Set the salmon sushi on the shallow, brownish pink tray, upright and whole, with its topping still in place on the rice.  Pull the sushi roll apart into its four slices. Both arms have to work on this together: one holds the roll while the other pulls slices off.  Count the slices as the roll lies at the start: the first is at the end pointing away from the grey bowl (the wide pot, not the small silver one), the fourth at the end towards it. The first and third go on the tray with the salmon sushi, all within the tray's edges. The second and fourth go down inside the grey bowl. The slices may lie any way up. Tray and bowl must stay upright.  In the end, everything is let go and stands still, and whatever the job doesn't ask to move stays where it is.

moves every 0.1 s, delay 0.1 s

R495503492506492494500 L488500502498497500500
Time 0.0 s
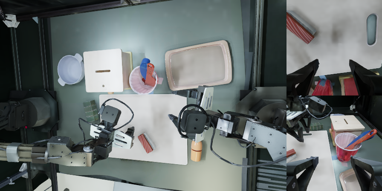C607 R478644225412544515485505401064 L432667200508599515403505523064

R490507483513485487500 L477499505497493501500
R485507476517478483500 L458494510494487501500
R482506474519475482500 L445489515493482500500
R481506474519473483500 L435489518492477501500
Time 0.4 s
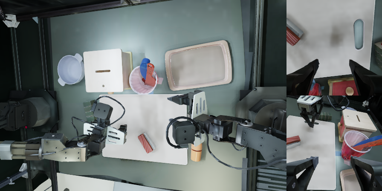C607 R476648219418557507507523403064 L421668201503599511401501514064

R481505474517473484500 L431490517491475501500
R481505473516474485500 L436499514492478501500
R481504472516473485500 L442507511494482501500
R481504472517472486500 L460513506496489501500
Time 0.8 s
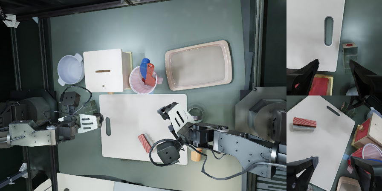C607 R471653210431572497545540420064 L398667206499600503401499487064

R481504473517471486500 L475515503498494500500
R480504473516470486500 L489510501
R481504473515470486500 L495504501
R481504473514470487500
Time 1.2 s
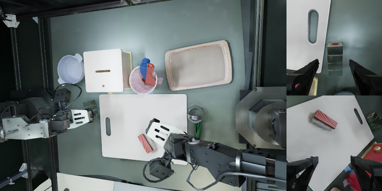C607 R466657200448585492578543454064 L389671207498600500402498481064

R481503472514470488500
R481503472513469488500
R481503472512468487500
R481504473511468487500
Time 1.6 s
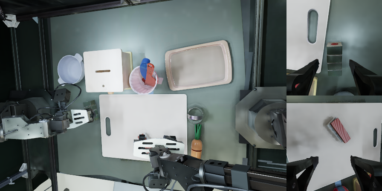C607 R462660192465593492593535491064 L389671207499600500402499481064

R482505473510468486500
R483509477509468486500
R484513481508468485500
R486514487505474487500
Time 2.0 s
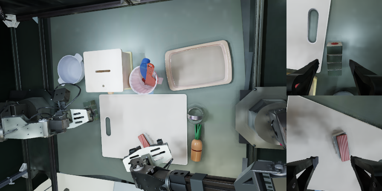C607 R456666183488599497591512540064 L389671207499600500402499480064

R489513492504479489500
R492504496502488494500
R495496497500495498500
R496492498
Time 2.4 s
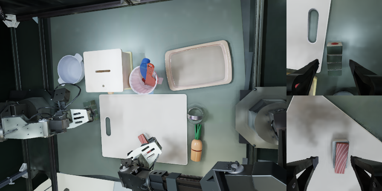C607 R454672181502600501580498560064 L389671207499600500402499479064

R496491498
R497491497
R496491498
R497492498
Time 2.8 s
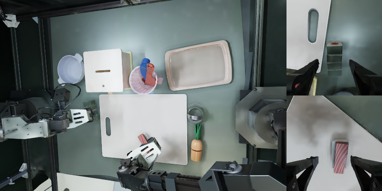C607 R453672181502600501580498560064 L389671207499600500402499479064

R498493498
R499495500
R499495499
R499497500
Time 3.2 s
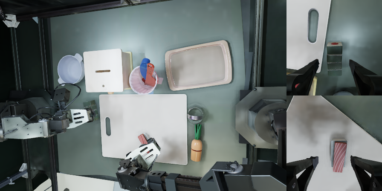C607 R453671180501600501580499560064 L389671207499600500402499479064

R499498500
hold
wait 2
R498507499 L501509500
R496513499 L501518500
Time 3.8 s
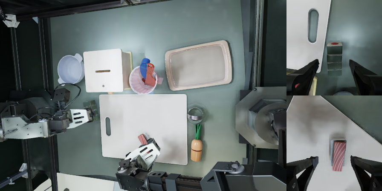C607 R453670180501600500580499560064 L389671207499600500402499479064

R495521498500501500500 L499524500
R495528499 L498525500
R496526499 L497517500
R498523500 L497510500
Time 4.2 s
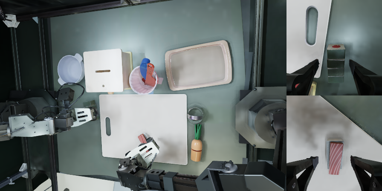C607 R451674179499600500580501560064 L390676207500600500402500479064

R499516500 L497506500
R500511501 L497505500
R501508501500501499486 L497505500500501502486
R502507501500501499486 L497505500500501502486
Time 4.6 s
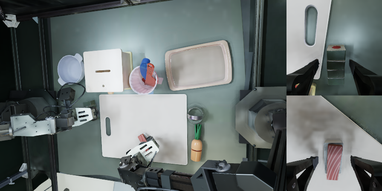C607 R450678179499600500580501560064 L390677207500600500402501479064

R502507501501501499491 L497503500500501501491
R503508502 L499502500
R503507502
R503505501
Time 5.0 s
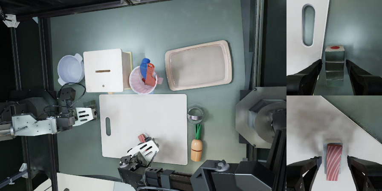C607 R449679179499600500580501560050 L389679207499600500402499480050

R503504501
R502502500500500499477 L500500500500500500460
R501501501500500499477 L500500500500500500460
R501500500500500500487 L500499500500500500463
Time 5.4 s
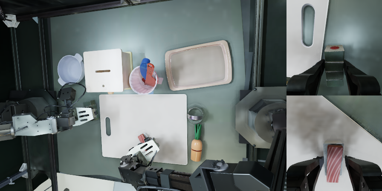C607 R450680179500600500580500560039 L389679207499600500402499480036

R501501500500500500492 L500500500500500500464
R501500500500500500492 L500500500500500500464
R501500501500500500492
R501500500
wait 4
R500489500500502500490 L500488500
R500479500500505500490 L500477500
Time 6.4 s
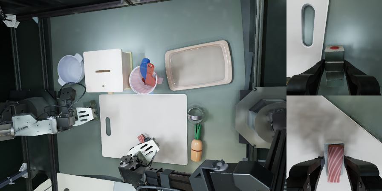C607 R450680179500600500580500559036 L389679207499600500402499480036

R502467503500509500490 L510459500500500493490
R500456505499511502490 L520446500500501486490
R505456516499515503490 L533447500500502474490
R512462527499519503490 L542454500500503467490
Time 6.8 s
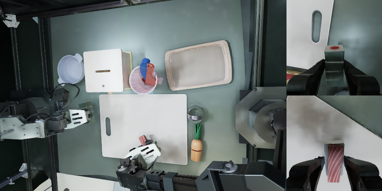C607 R453672181503600501586497551036 L392667207507600500402507481036

R523473543499525502490 L548461500501504462490
R531482551499527502490 L547466501502504462490
R535487555500529502490 L547468500503504461490
R536489554500530501490 L547468500503503461490
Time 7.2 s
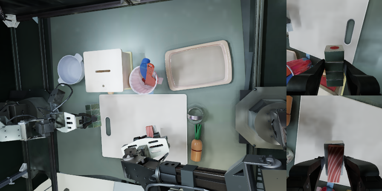C607 R461664195501600500597499523036 L407655207547588501413547486036

R537490554500532501490 L546467500504503461490
R536490555500533501490 L546466499504503460490
R537491555500535501490 L546466498504503460490
R536491555500536501490 L546468499504503461490
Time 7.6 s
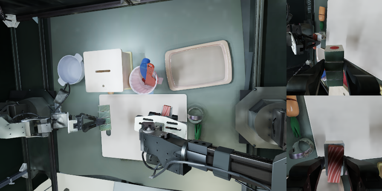C607 R474660214501600500599499484036 L423645209582557503443582491036

R537492553500537500490 L544468499505503462490
R536493552500537500490 L543467498505503462490
R535498550499537500490 L534473500504502469490
R535502549499538500490 L527475501503501475490
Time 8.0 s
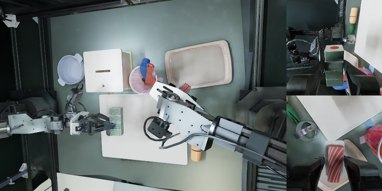C607 R486658233500600500582500443036 L438637208598518503482598497036

R534509548500538500490 L516481501502500485490
R533514548500538500490 L509486500502500492490
R532519547500537500490 L505489499501500496490
R532524547500537500490 L504490499501500497490
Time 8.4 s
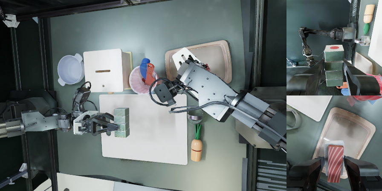C607 R498660250500600500547500412036 L443634209600504503496600499036

R524531535500528500490 L503490499501500496490
R516537524500519500490 L503490500501500497490
R506537512500508500490 L502493499
R503535506499503500490 L501495499
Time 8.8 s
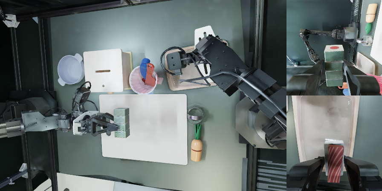C607 R505670261499600500518500402036 L443632209600502503498600500036

R501528504 L500497499
R501522503 L500497499
R501514502 L500498500
R501507502 L500498500
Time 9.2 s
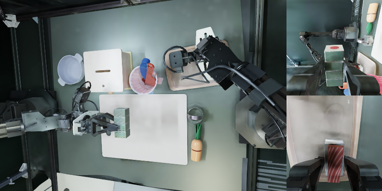C607 R505678262499600500516500401036 L444632209600502503498600500036

R501504502 L500498500
R501503502
R501503502
R501503502
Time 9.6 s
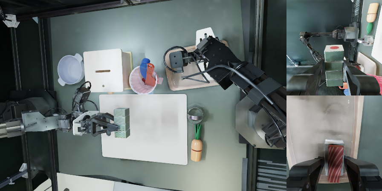C607 R506680262499600500516500401036 L444632209600502503498600500036

R501502502
hold
hold
hold
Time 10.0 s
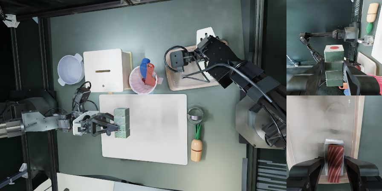C607 R506680262500600499516499401036 L444632209600502503498600500036

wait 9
R499500501501500500522
R499500501501500500522
R499499501500500500516
hold
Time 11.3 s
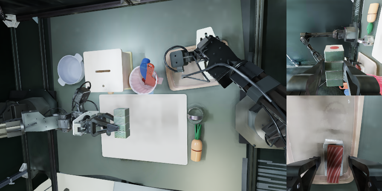C607 R506681262500600499516499401055 L444632209600502503498600500036

hold
hold
hold
R499487500
R500475500
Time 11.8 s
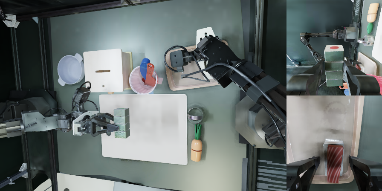C607 R506681262500600499516499401057 L444632209600502503498600500036

R495456495504496503500
R490445491508491506500
R481452481514481510500
R474464473518474514500
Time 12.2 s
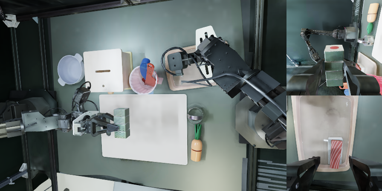C607 R504666260496600504522505402057 L444632209600502503498600500036

R471476466520470516500
R472481464520470518500
R472482463519470519500
R471483463518471521500
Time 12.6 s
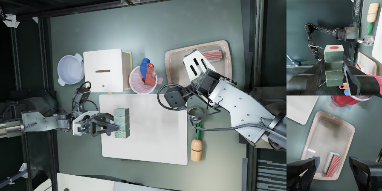C607 R495656249471593521549534419057 L444632209600502503498600500036

R470483462516472523500
R469482460514472525500
R469482459513473526500
R468481458513475527500
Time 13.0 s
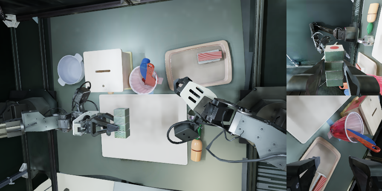C607 R486649238442578523558560445057 L444632209600502503498600500036

R468481457513476528500
R467481456514476529500
R467479455515479530500
R467480454516482531500
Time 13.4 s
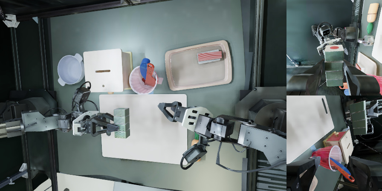C607 R473640221411544510541588477057 L444632209600502503498600500036

R466480456512489531505
R465480458510493531505
R461486471506496522500
R458491483503498514500
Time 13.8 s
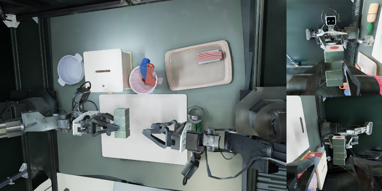C607 R461633206400509499509600496061 L444632209600502503498600500036

R461494494501500507500
R467496497499499504500
R474497500
R479497501
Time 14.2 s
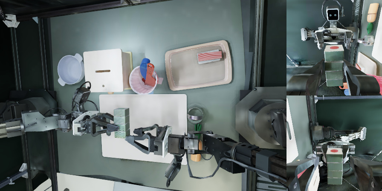C607 R449632202400501498501600498061 L444632209600502503498600500036

R487498500
R494498499
R498498499
hold
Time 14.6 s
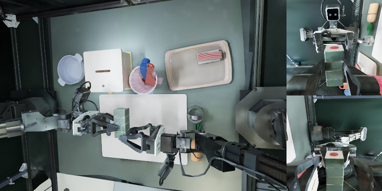C607 R445632202400500498500600498061 L444632209600502503498600500036

hold
hold
hold
hold
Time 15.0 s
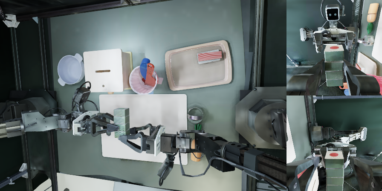C607 R445632202400500498500600497061 L444632209600502503498600500036

hold
hold
hold
hold
R500500501500501500460
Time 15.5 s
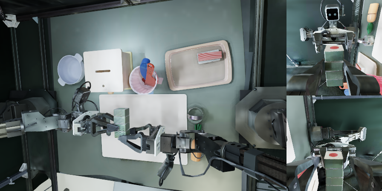C607 R445632202400500498500600497061 L444632209600502503498600500036

R500500501500501500460
R500500500501500500460
R500500500501500500464
R500500499501500500464
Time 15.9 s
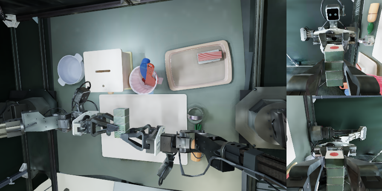C607 R445632203400500499500600496036 L444631209600501503499600500036

R500499499501500500464
R500499493
R500499487
R500498480
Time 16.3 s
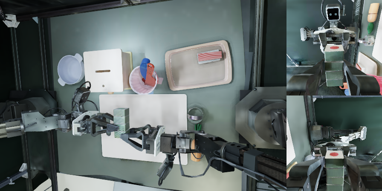C607 R445632202400500500500600498036 L444631209600501503499600500036

R500498476
R500498473 L500500502
R500498469500497501490 L500500506
R500498471499497500490 L500501505
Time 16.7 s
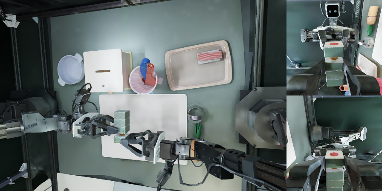C607 R444631197400500501500600498036 L444631208600501502499600501036

R500499481
R500500490 L500500497
R500501494 L500500497
R501500497 L500500497
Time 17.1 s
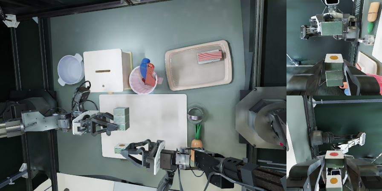C607 R445631191400500499500600497036 L444631210600502503498600500036

R500500497 L500500497
R500500497 L500500498
R500500497
hold
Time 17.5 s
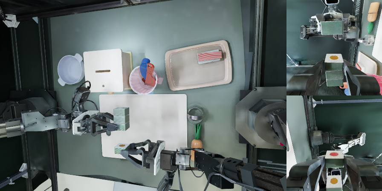C607 R445631190400500499500600497036 L444631210600502503498600500036

hold
hold
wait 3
R514503501500498495490
R527507501500496489490
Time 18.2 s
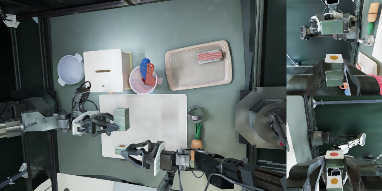C607 R445631190400500499500600497036 L444631209600501503499600501036

R545509504496490480490
R555511507492485473490
R556511523489493469490
R553513538490503467490
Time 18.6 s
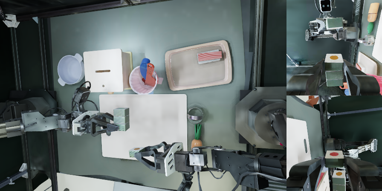C607 R459631191404523484524597492036 L444631209600501503499600501036

R550519543491513467490
R548520546491519468490
R546521551497524468490
R546521554501526469490
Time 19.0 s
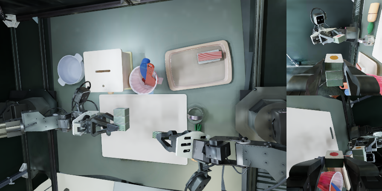C607 R473636202416552488554582478036 L444631209600501503499600501036

R544522550500526470490
R542522547498527472490
R539522543493529474490
R537523539490530476490
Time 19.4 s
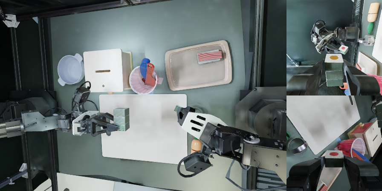C607 R489644221443581513570556456036 L444631209600501503499600501036

R535523535487531478490
R533524532486532480490
R531523530485533482490
R531522529484533483490
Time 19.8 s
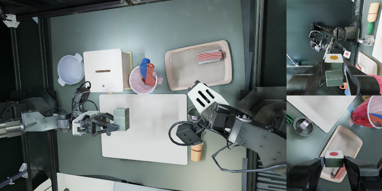C607 R499650233468593517562534429036 L444631209600501503499600501036

R530522528484533484490
R529522527483534485490
R525530519486528488490
R522539511488521491490
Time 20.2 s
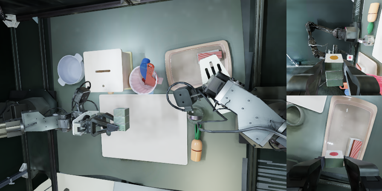C607 R510659245494600506529508405036 L444631209600501503499600501036

R513541503493511495490
R509542498495506497490
R507533496497503498490
R506526495498502498490
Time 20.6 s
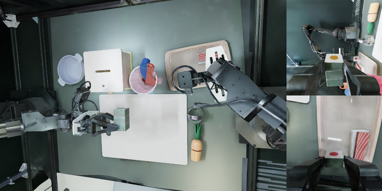C607 R513670248500600500517500402036 L444631209600501503499600501036

R504514498
R502506499499501500490
R503503499499501500519
R503502498499501499519
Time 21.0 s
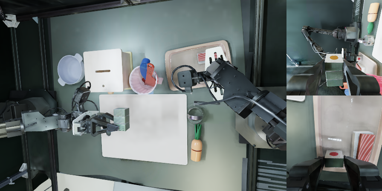C607 R512675248500600500516500401036 L444631209600501503499600501036

R504502498499501499517
R504502498
R504502498
R504502498
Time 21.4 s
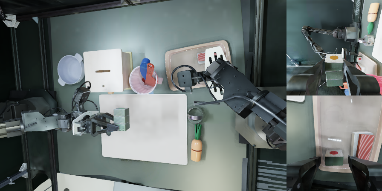C607 R512675248499600500516500401054 L444631209600501503499600500036

R504502498
R504490498
R503477498
R496459497502496503500
R487447497505492508500
R476454491510483514500
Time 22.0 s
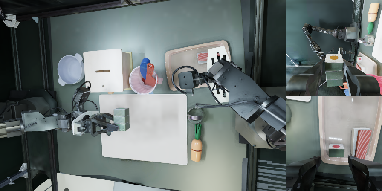C607 R513667247499600500517500402054 L444631209600501503499600500036

R468464486514476519500
R463474482516472522500
R463481480516472523500
R463483479516473523500
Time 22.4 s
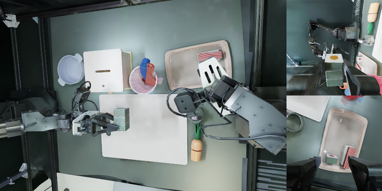C607 R503654242475596513541523412054 L444631209600501503499600500036

R463483479517474524500
R462483478518475524500
R462482478518476525500
R461482477519477525505
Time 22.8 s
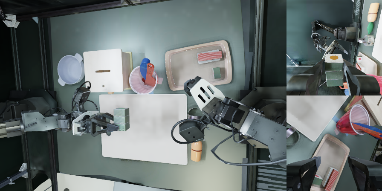C607 R491648235443580519554553435054 L444631209600501503499600500036

R462481478519478526505
R460480476519479528500
R460480476517481529500
R459479475516483530500
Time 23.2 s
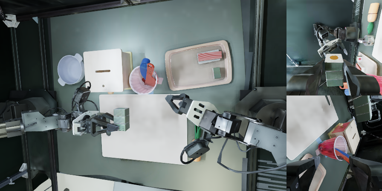C607 R480642228419557516548579462058 L444631209600501503499600500036

R459479474516483531500
R458480474516484531500
R457480474515485530500
R456486481510490521500
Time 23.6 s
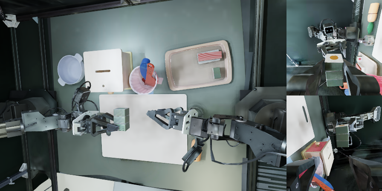C607 R466635220402521506520597486058 L444631209600501503499600500036

R454489488505494514500
R459492493502497507500
R465494496501499504500
R473495497
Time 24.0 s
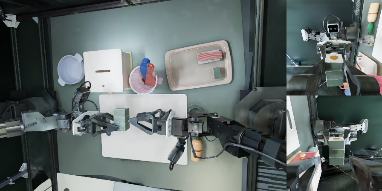C607 R452633215400503499503600495058 L444631209600501503499600500036

R477495497
R486495498
R492494497
R496494497
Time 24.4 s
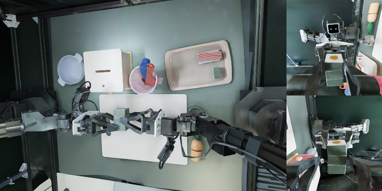C607 R445633215400502499502600496058 L444631209600501503499600500036

R497495497
R497495497
R497495497
R498495498
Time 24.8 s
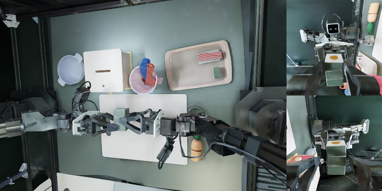C607 R444633215400502499502600496058 L444631209600501503499600500036

R499497499
hold
hold
hold
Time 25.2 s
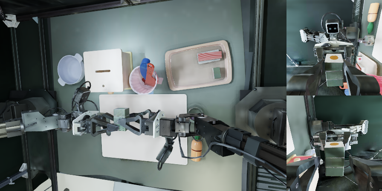C607 R444632214400501498501600496058 L444631209600501503499600500036

hold
R500500500500500500460
R500500500500500500460
R500500500500500500460
R500500500500500500464
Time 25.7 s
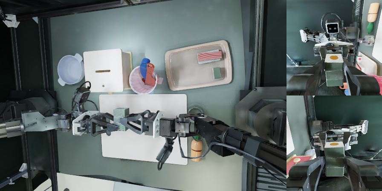C607 R444632214400501498501600496037 L444631209600501503499600500036

R500499500500500500464
R500500500500500500464
L500499493
L500499487
L500499480
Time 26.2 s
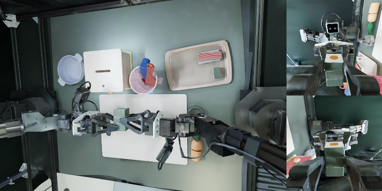C607 R444632214400501498501600496037 L444631209600501503499600500036

L500498476
R500500504 L500498473
R500499507 L500498469
R500499506 L500497471501503499490
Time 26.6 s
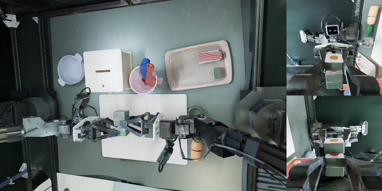C607 R444632212400501497501600496037 L444632205600502505498600500036

R500500502 L501496482
L502495493
L502496497
L502496499
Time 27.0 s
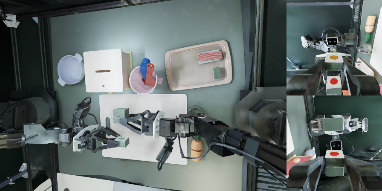C607 R444632214400501498501600496037 L443632197600502503498600501036

L503496499
L503497499
L503496499
L502497499
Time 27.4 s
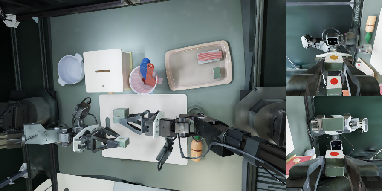C607 R444632214400501498501600496037 L443631197600501503499600501036

L501498500
hold
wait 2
L486504500501501507490
L472507500502503513490
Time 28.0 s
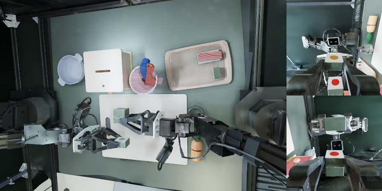C607 R444632214400501498501600496037 L444631197600501503499600501036

L451508507502505522490
L438508514502506528490
L437507534501498531490
L441508550501491532490
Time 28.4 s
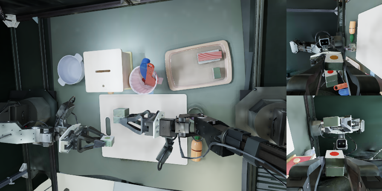C607 R444632214400501498501600496037 L428632198596527496473596504036

L443514556500485534490
L444515560500481535490
L446515562502479535490
L446516562501478535490
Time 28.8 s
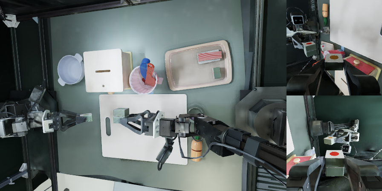C607 R444632214400501498501600496037 L408636216577563511437578496036

L447519560496477534490
L447521557492476533490
L449524555487474531490
L450525551484473529490
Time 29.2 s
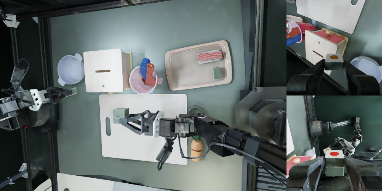C607 R444632214400501498501600496037 L390642235542588522416547473036

L452527549482473526490
L454528547480473523490
L462534534482478518490
L469539522485483514490
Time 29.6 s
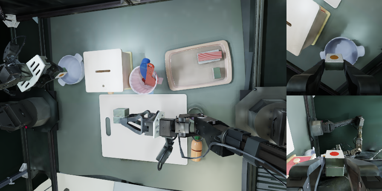C607 R444632214400501498501600496037 L374651252509599510420513441036

L482543509491490508490
L489547503495494505490
L492548499497497503490
L493546497498498502490
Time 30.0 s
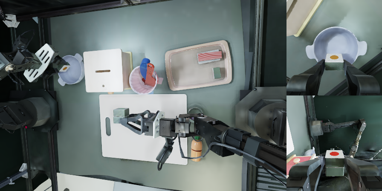C607 R444632214400501498501600496037 L369665256500600501426501433036

L492536497498498502490
L492527497498498502490
L494515498498498501490
L497506501
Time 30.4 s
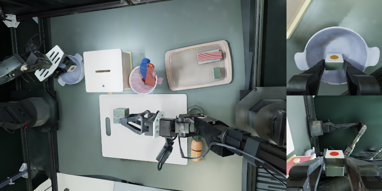C607 R444632214400501498501600496037 L369675257500600501426501433036

L496503499499497501514
L496502499499497501514
L496502499499498501512
L496502498
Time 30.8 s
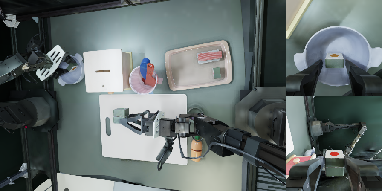C607 R444632214400501498501600496037 L369676257501600501426501433048

L495502498499498501500
L495502498499498501500
L496502498499498501500
L496489498
L497476498
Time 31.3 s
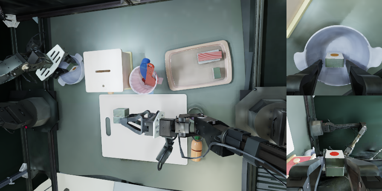C607 R444632214400501498501600496036 L369676257500600501427501432048

L501454498501500499500
L506437500503501496500
L520437491509505487500
L532442483514509479500
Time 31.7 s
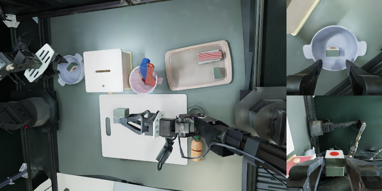C607 R444632214400501498501600496036 L368665256500600501427500431048

L544455474517514472500
L547466469517515469500
L549473468518516468500
L549474467519518468500
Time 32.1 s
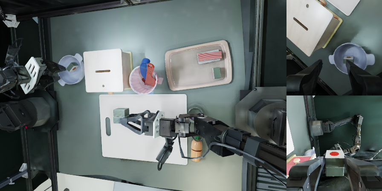C607 R444632214400501498501600496036 L380648250529594517425534443048

L550476466520518468500
L550478466520517468500
L551480465517515465506
L551482463514515464506
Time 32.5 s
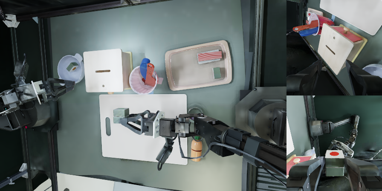C607 R444632214400501498501600496036 L400639238570566529440575473050

L549484464508516463507
L547487465504517464500
L546489464504521467506
L545490464505523469500
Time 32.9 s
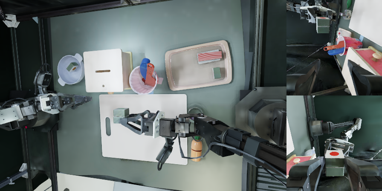C607 R444632214400501498501600496036 L417634228594527520475596488058

L546493473504517478500
L548491483503510485500
L542492490502504492500
L536493493502502496500
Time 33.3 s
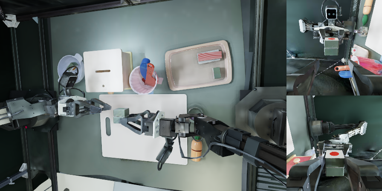C607 R444632214400501498501600496036 L431633222600505504496600493061

L528494496
L524495498
L515495497
L508494497
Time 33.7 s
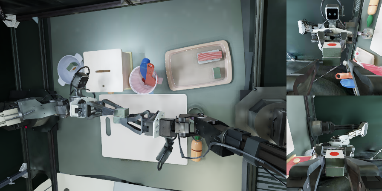C607 R444632214400501498501600496036 L441633221600503503497600494061

L504494496
L504494497
L503494497
L503495497
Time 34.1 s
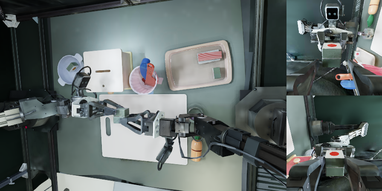C607 R444632214400501498501600496036 L443633221600503503498600494061

L502495497
L501497498
L501497499
hold
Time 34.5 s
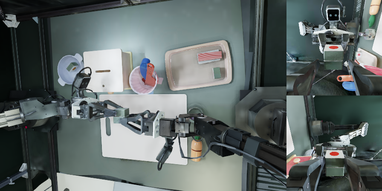C607 R444632214400501498501600496036 L443632220600502502498600495061

hold
hold
hold
L500500500500500500460
L500500500500500500460
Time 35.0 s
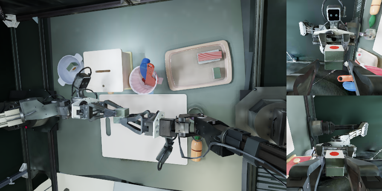C607 R444632214400501498501600496036 L443632220600501503499600495055

L500500500500500500460
L500500500500500500464
L500500500500500500464
L500500500500500500464
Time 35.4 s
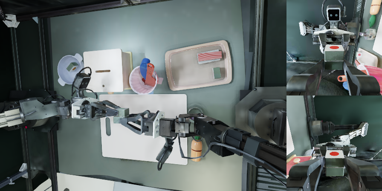C607 R444632214400501498501600496036 L443632220600501503499600495036

L500500506
L500499513
L500498519
L499498524
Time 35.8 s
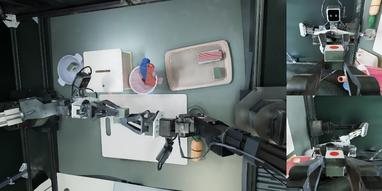C607 R444632214400501498501600496036 L443632220600501501499600496036

L499498528
R500501496 L499498532499497500490
R500501495 L499498534499496500490
L499498527
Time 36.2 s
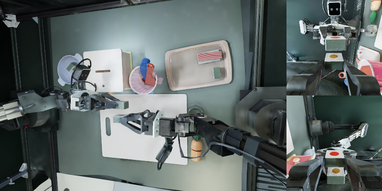C607 R444632214400501499501600496036 L443631226600501500499600496036

L500499513
L500500506
R501500502 L500500504
L500500504
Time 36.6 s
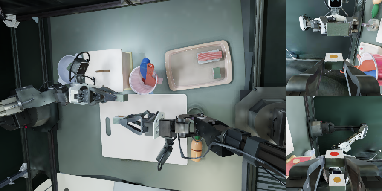C607 R444632213400501498501600496036 L443631231600501502499600496036

L500501504
L500501504
L500500504
L500499503
L500499502
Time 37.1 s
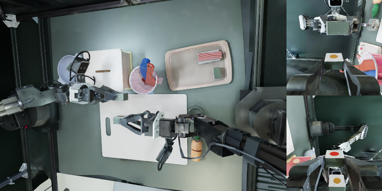C607 R444632214400501498501600496036 L443631232600501502499600495036

hold
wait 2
R514503501496501493490 L487504503497495507490
R526506500492501485490 L473508507495489515490
R540508502487504477490 L459505511495482523490
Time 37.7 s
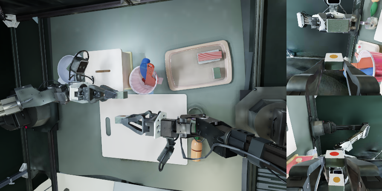C607 R445632214400503498503600495036 L443632233600504504496600494036

R548510504486507471490 L452504511497478528490
R548512510484510470490 L447503511496482532490
R545514514483512470490 L443504511491486533490
R540518520484515470490 L440508516487489534490
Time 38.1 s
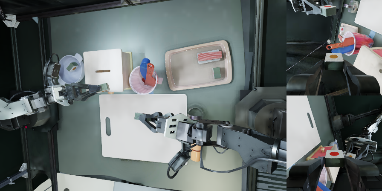C607 R462635217408538504536590475036 L425633238588539527464592483036

R537518524484517472490 L440510517484491533490
R535520525483519473490 L441515516478490531490
R534520525482521474490 L442519514476489530490
R533519524483522475490 L444523514479488531490
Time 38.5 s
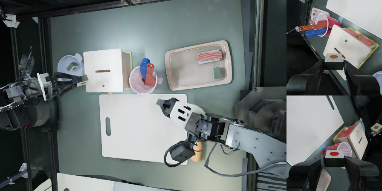C607 R476643225428569511556566450036 L404637244561575524436565459036

R532519523484523476490 L445527514482488533490
R531519523485524476490 L446533514484488535490
R531519524485524476490 L445536514485489536490
R531518524486525477490 L453541510488491530490
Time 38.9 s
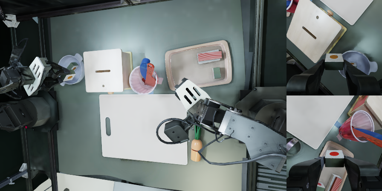C607 R487650232452587513554540427036 L388645248530594512426532441036

R531518523486526477490 L462545505490493523490
R531519522487526478490 L476548502493496514490
R530520522487526478490 L484551499495498509490
R525528517490520482490 L490549497497499505490
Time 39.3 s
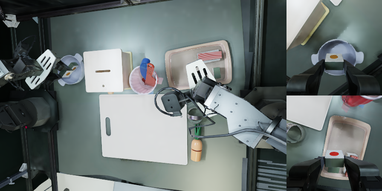C607 R499658242486599506531510406036 L375661251502600501427502432036

R520536510492514487490 L492547496498500503490
R511538504495507493490 L493537496
R506537501498502496490 L494528496
R502530500 L496515497
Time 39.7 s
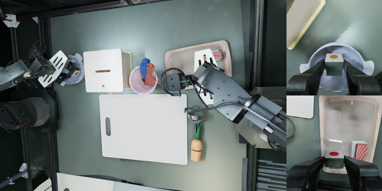C607 R505669246500600499516499401037 L374674251501600501427501431036

R502523499 L498506499500500501490
R499512501 L497503499
R497504502500500500490 L497502498
R497501501500500500519 L496502497499500502514
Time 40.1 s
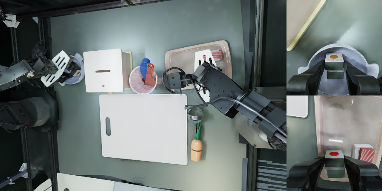C607 R505676246500600499515499401037 L375676252501600501427502431036

R497500501500500500519 L496502497499500502513
R498500501500499500516 L496502497499500502512
R498500501 L496503497
R498500501 L497502497
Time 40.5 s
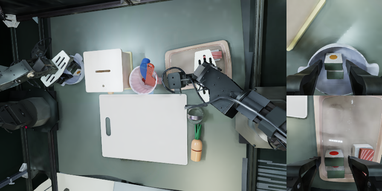C607 R505676246500600499515499401053 L374676252501600501427501431048

R498500501 L497502497
L498502498
R498490501 L498492498
R499480500 L498482499
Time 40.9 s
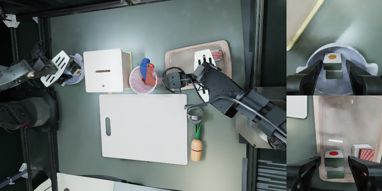C607 R505676246500600499515499401053 L374676251499600500427500431049

R500462500 L501463500
R500448500 L503448502
R508445493 L496442497
R517447487 L488443490
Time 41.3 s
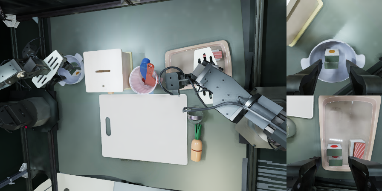C607 R505666246501600499515499401053 L372668250498600499427497431049

R526459480 L480453483
R531469477 L475463479
R527481480 L479476483
R522490484 L483486486
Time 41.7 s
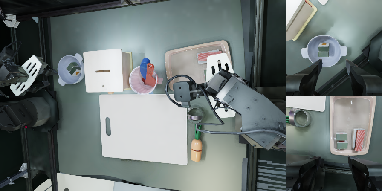C607 R512650241499600500515500401053 L366651245499600500428499431049

R513497490 L491493493
R507501495 L496497497
R503503497
R502503498
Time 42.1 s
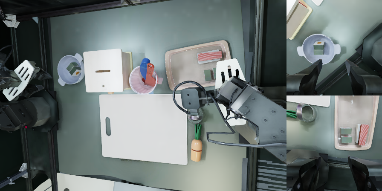C607 R517646237499600500515500401053 L362648242499600500428499431049

R502503498
R502503498
R502502498
hold
hold
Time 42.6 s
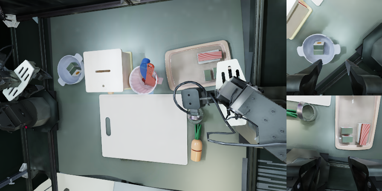C607 R518647237499600500515500401053 L362648242499600500428500431049

hold
hold
hold
hold
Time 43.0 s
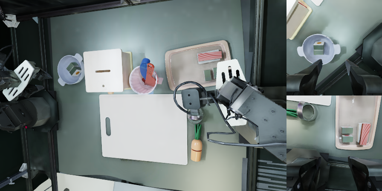C607 R518647237500600499515500401053 L362648242499600500427500431049

hold
hold
hold
hold
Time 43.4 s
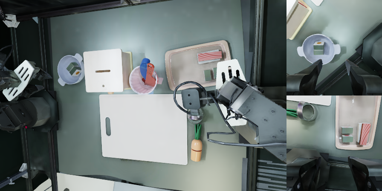C607 R518647237500600499515500401053 L362648242499600500427500431049

hold
hold
hold
hold
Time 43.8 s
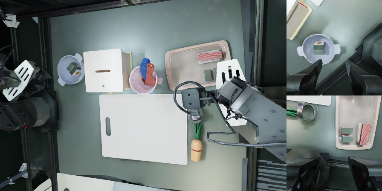C607 R518647237500600499515500401053 L362648242499600500427500431049

done
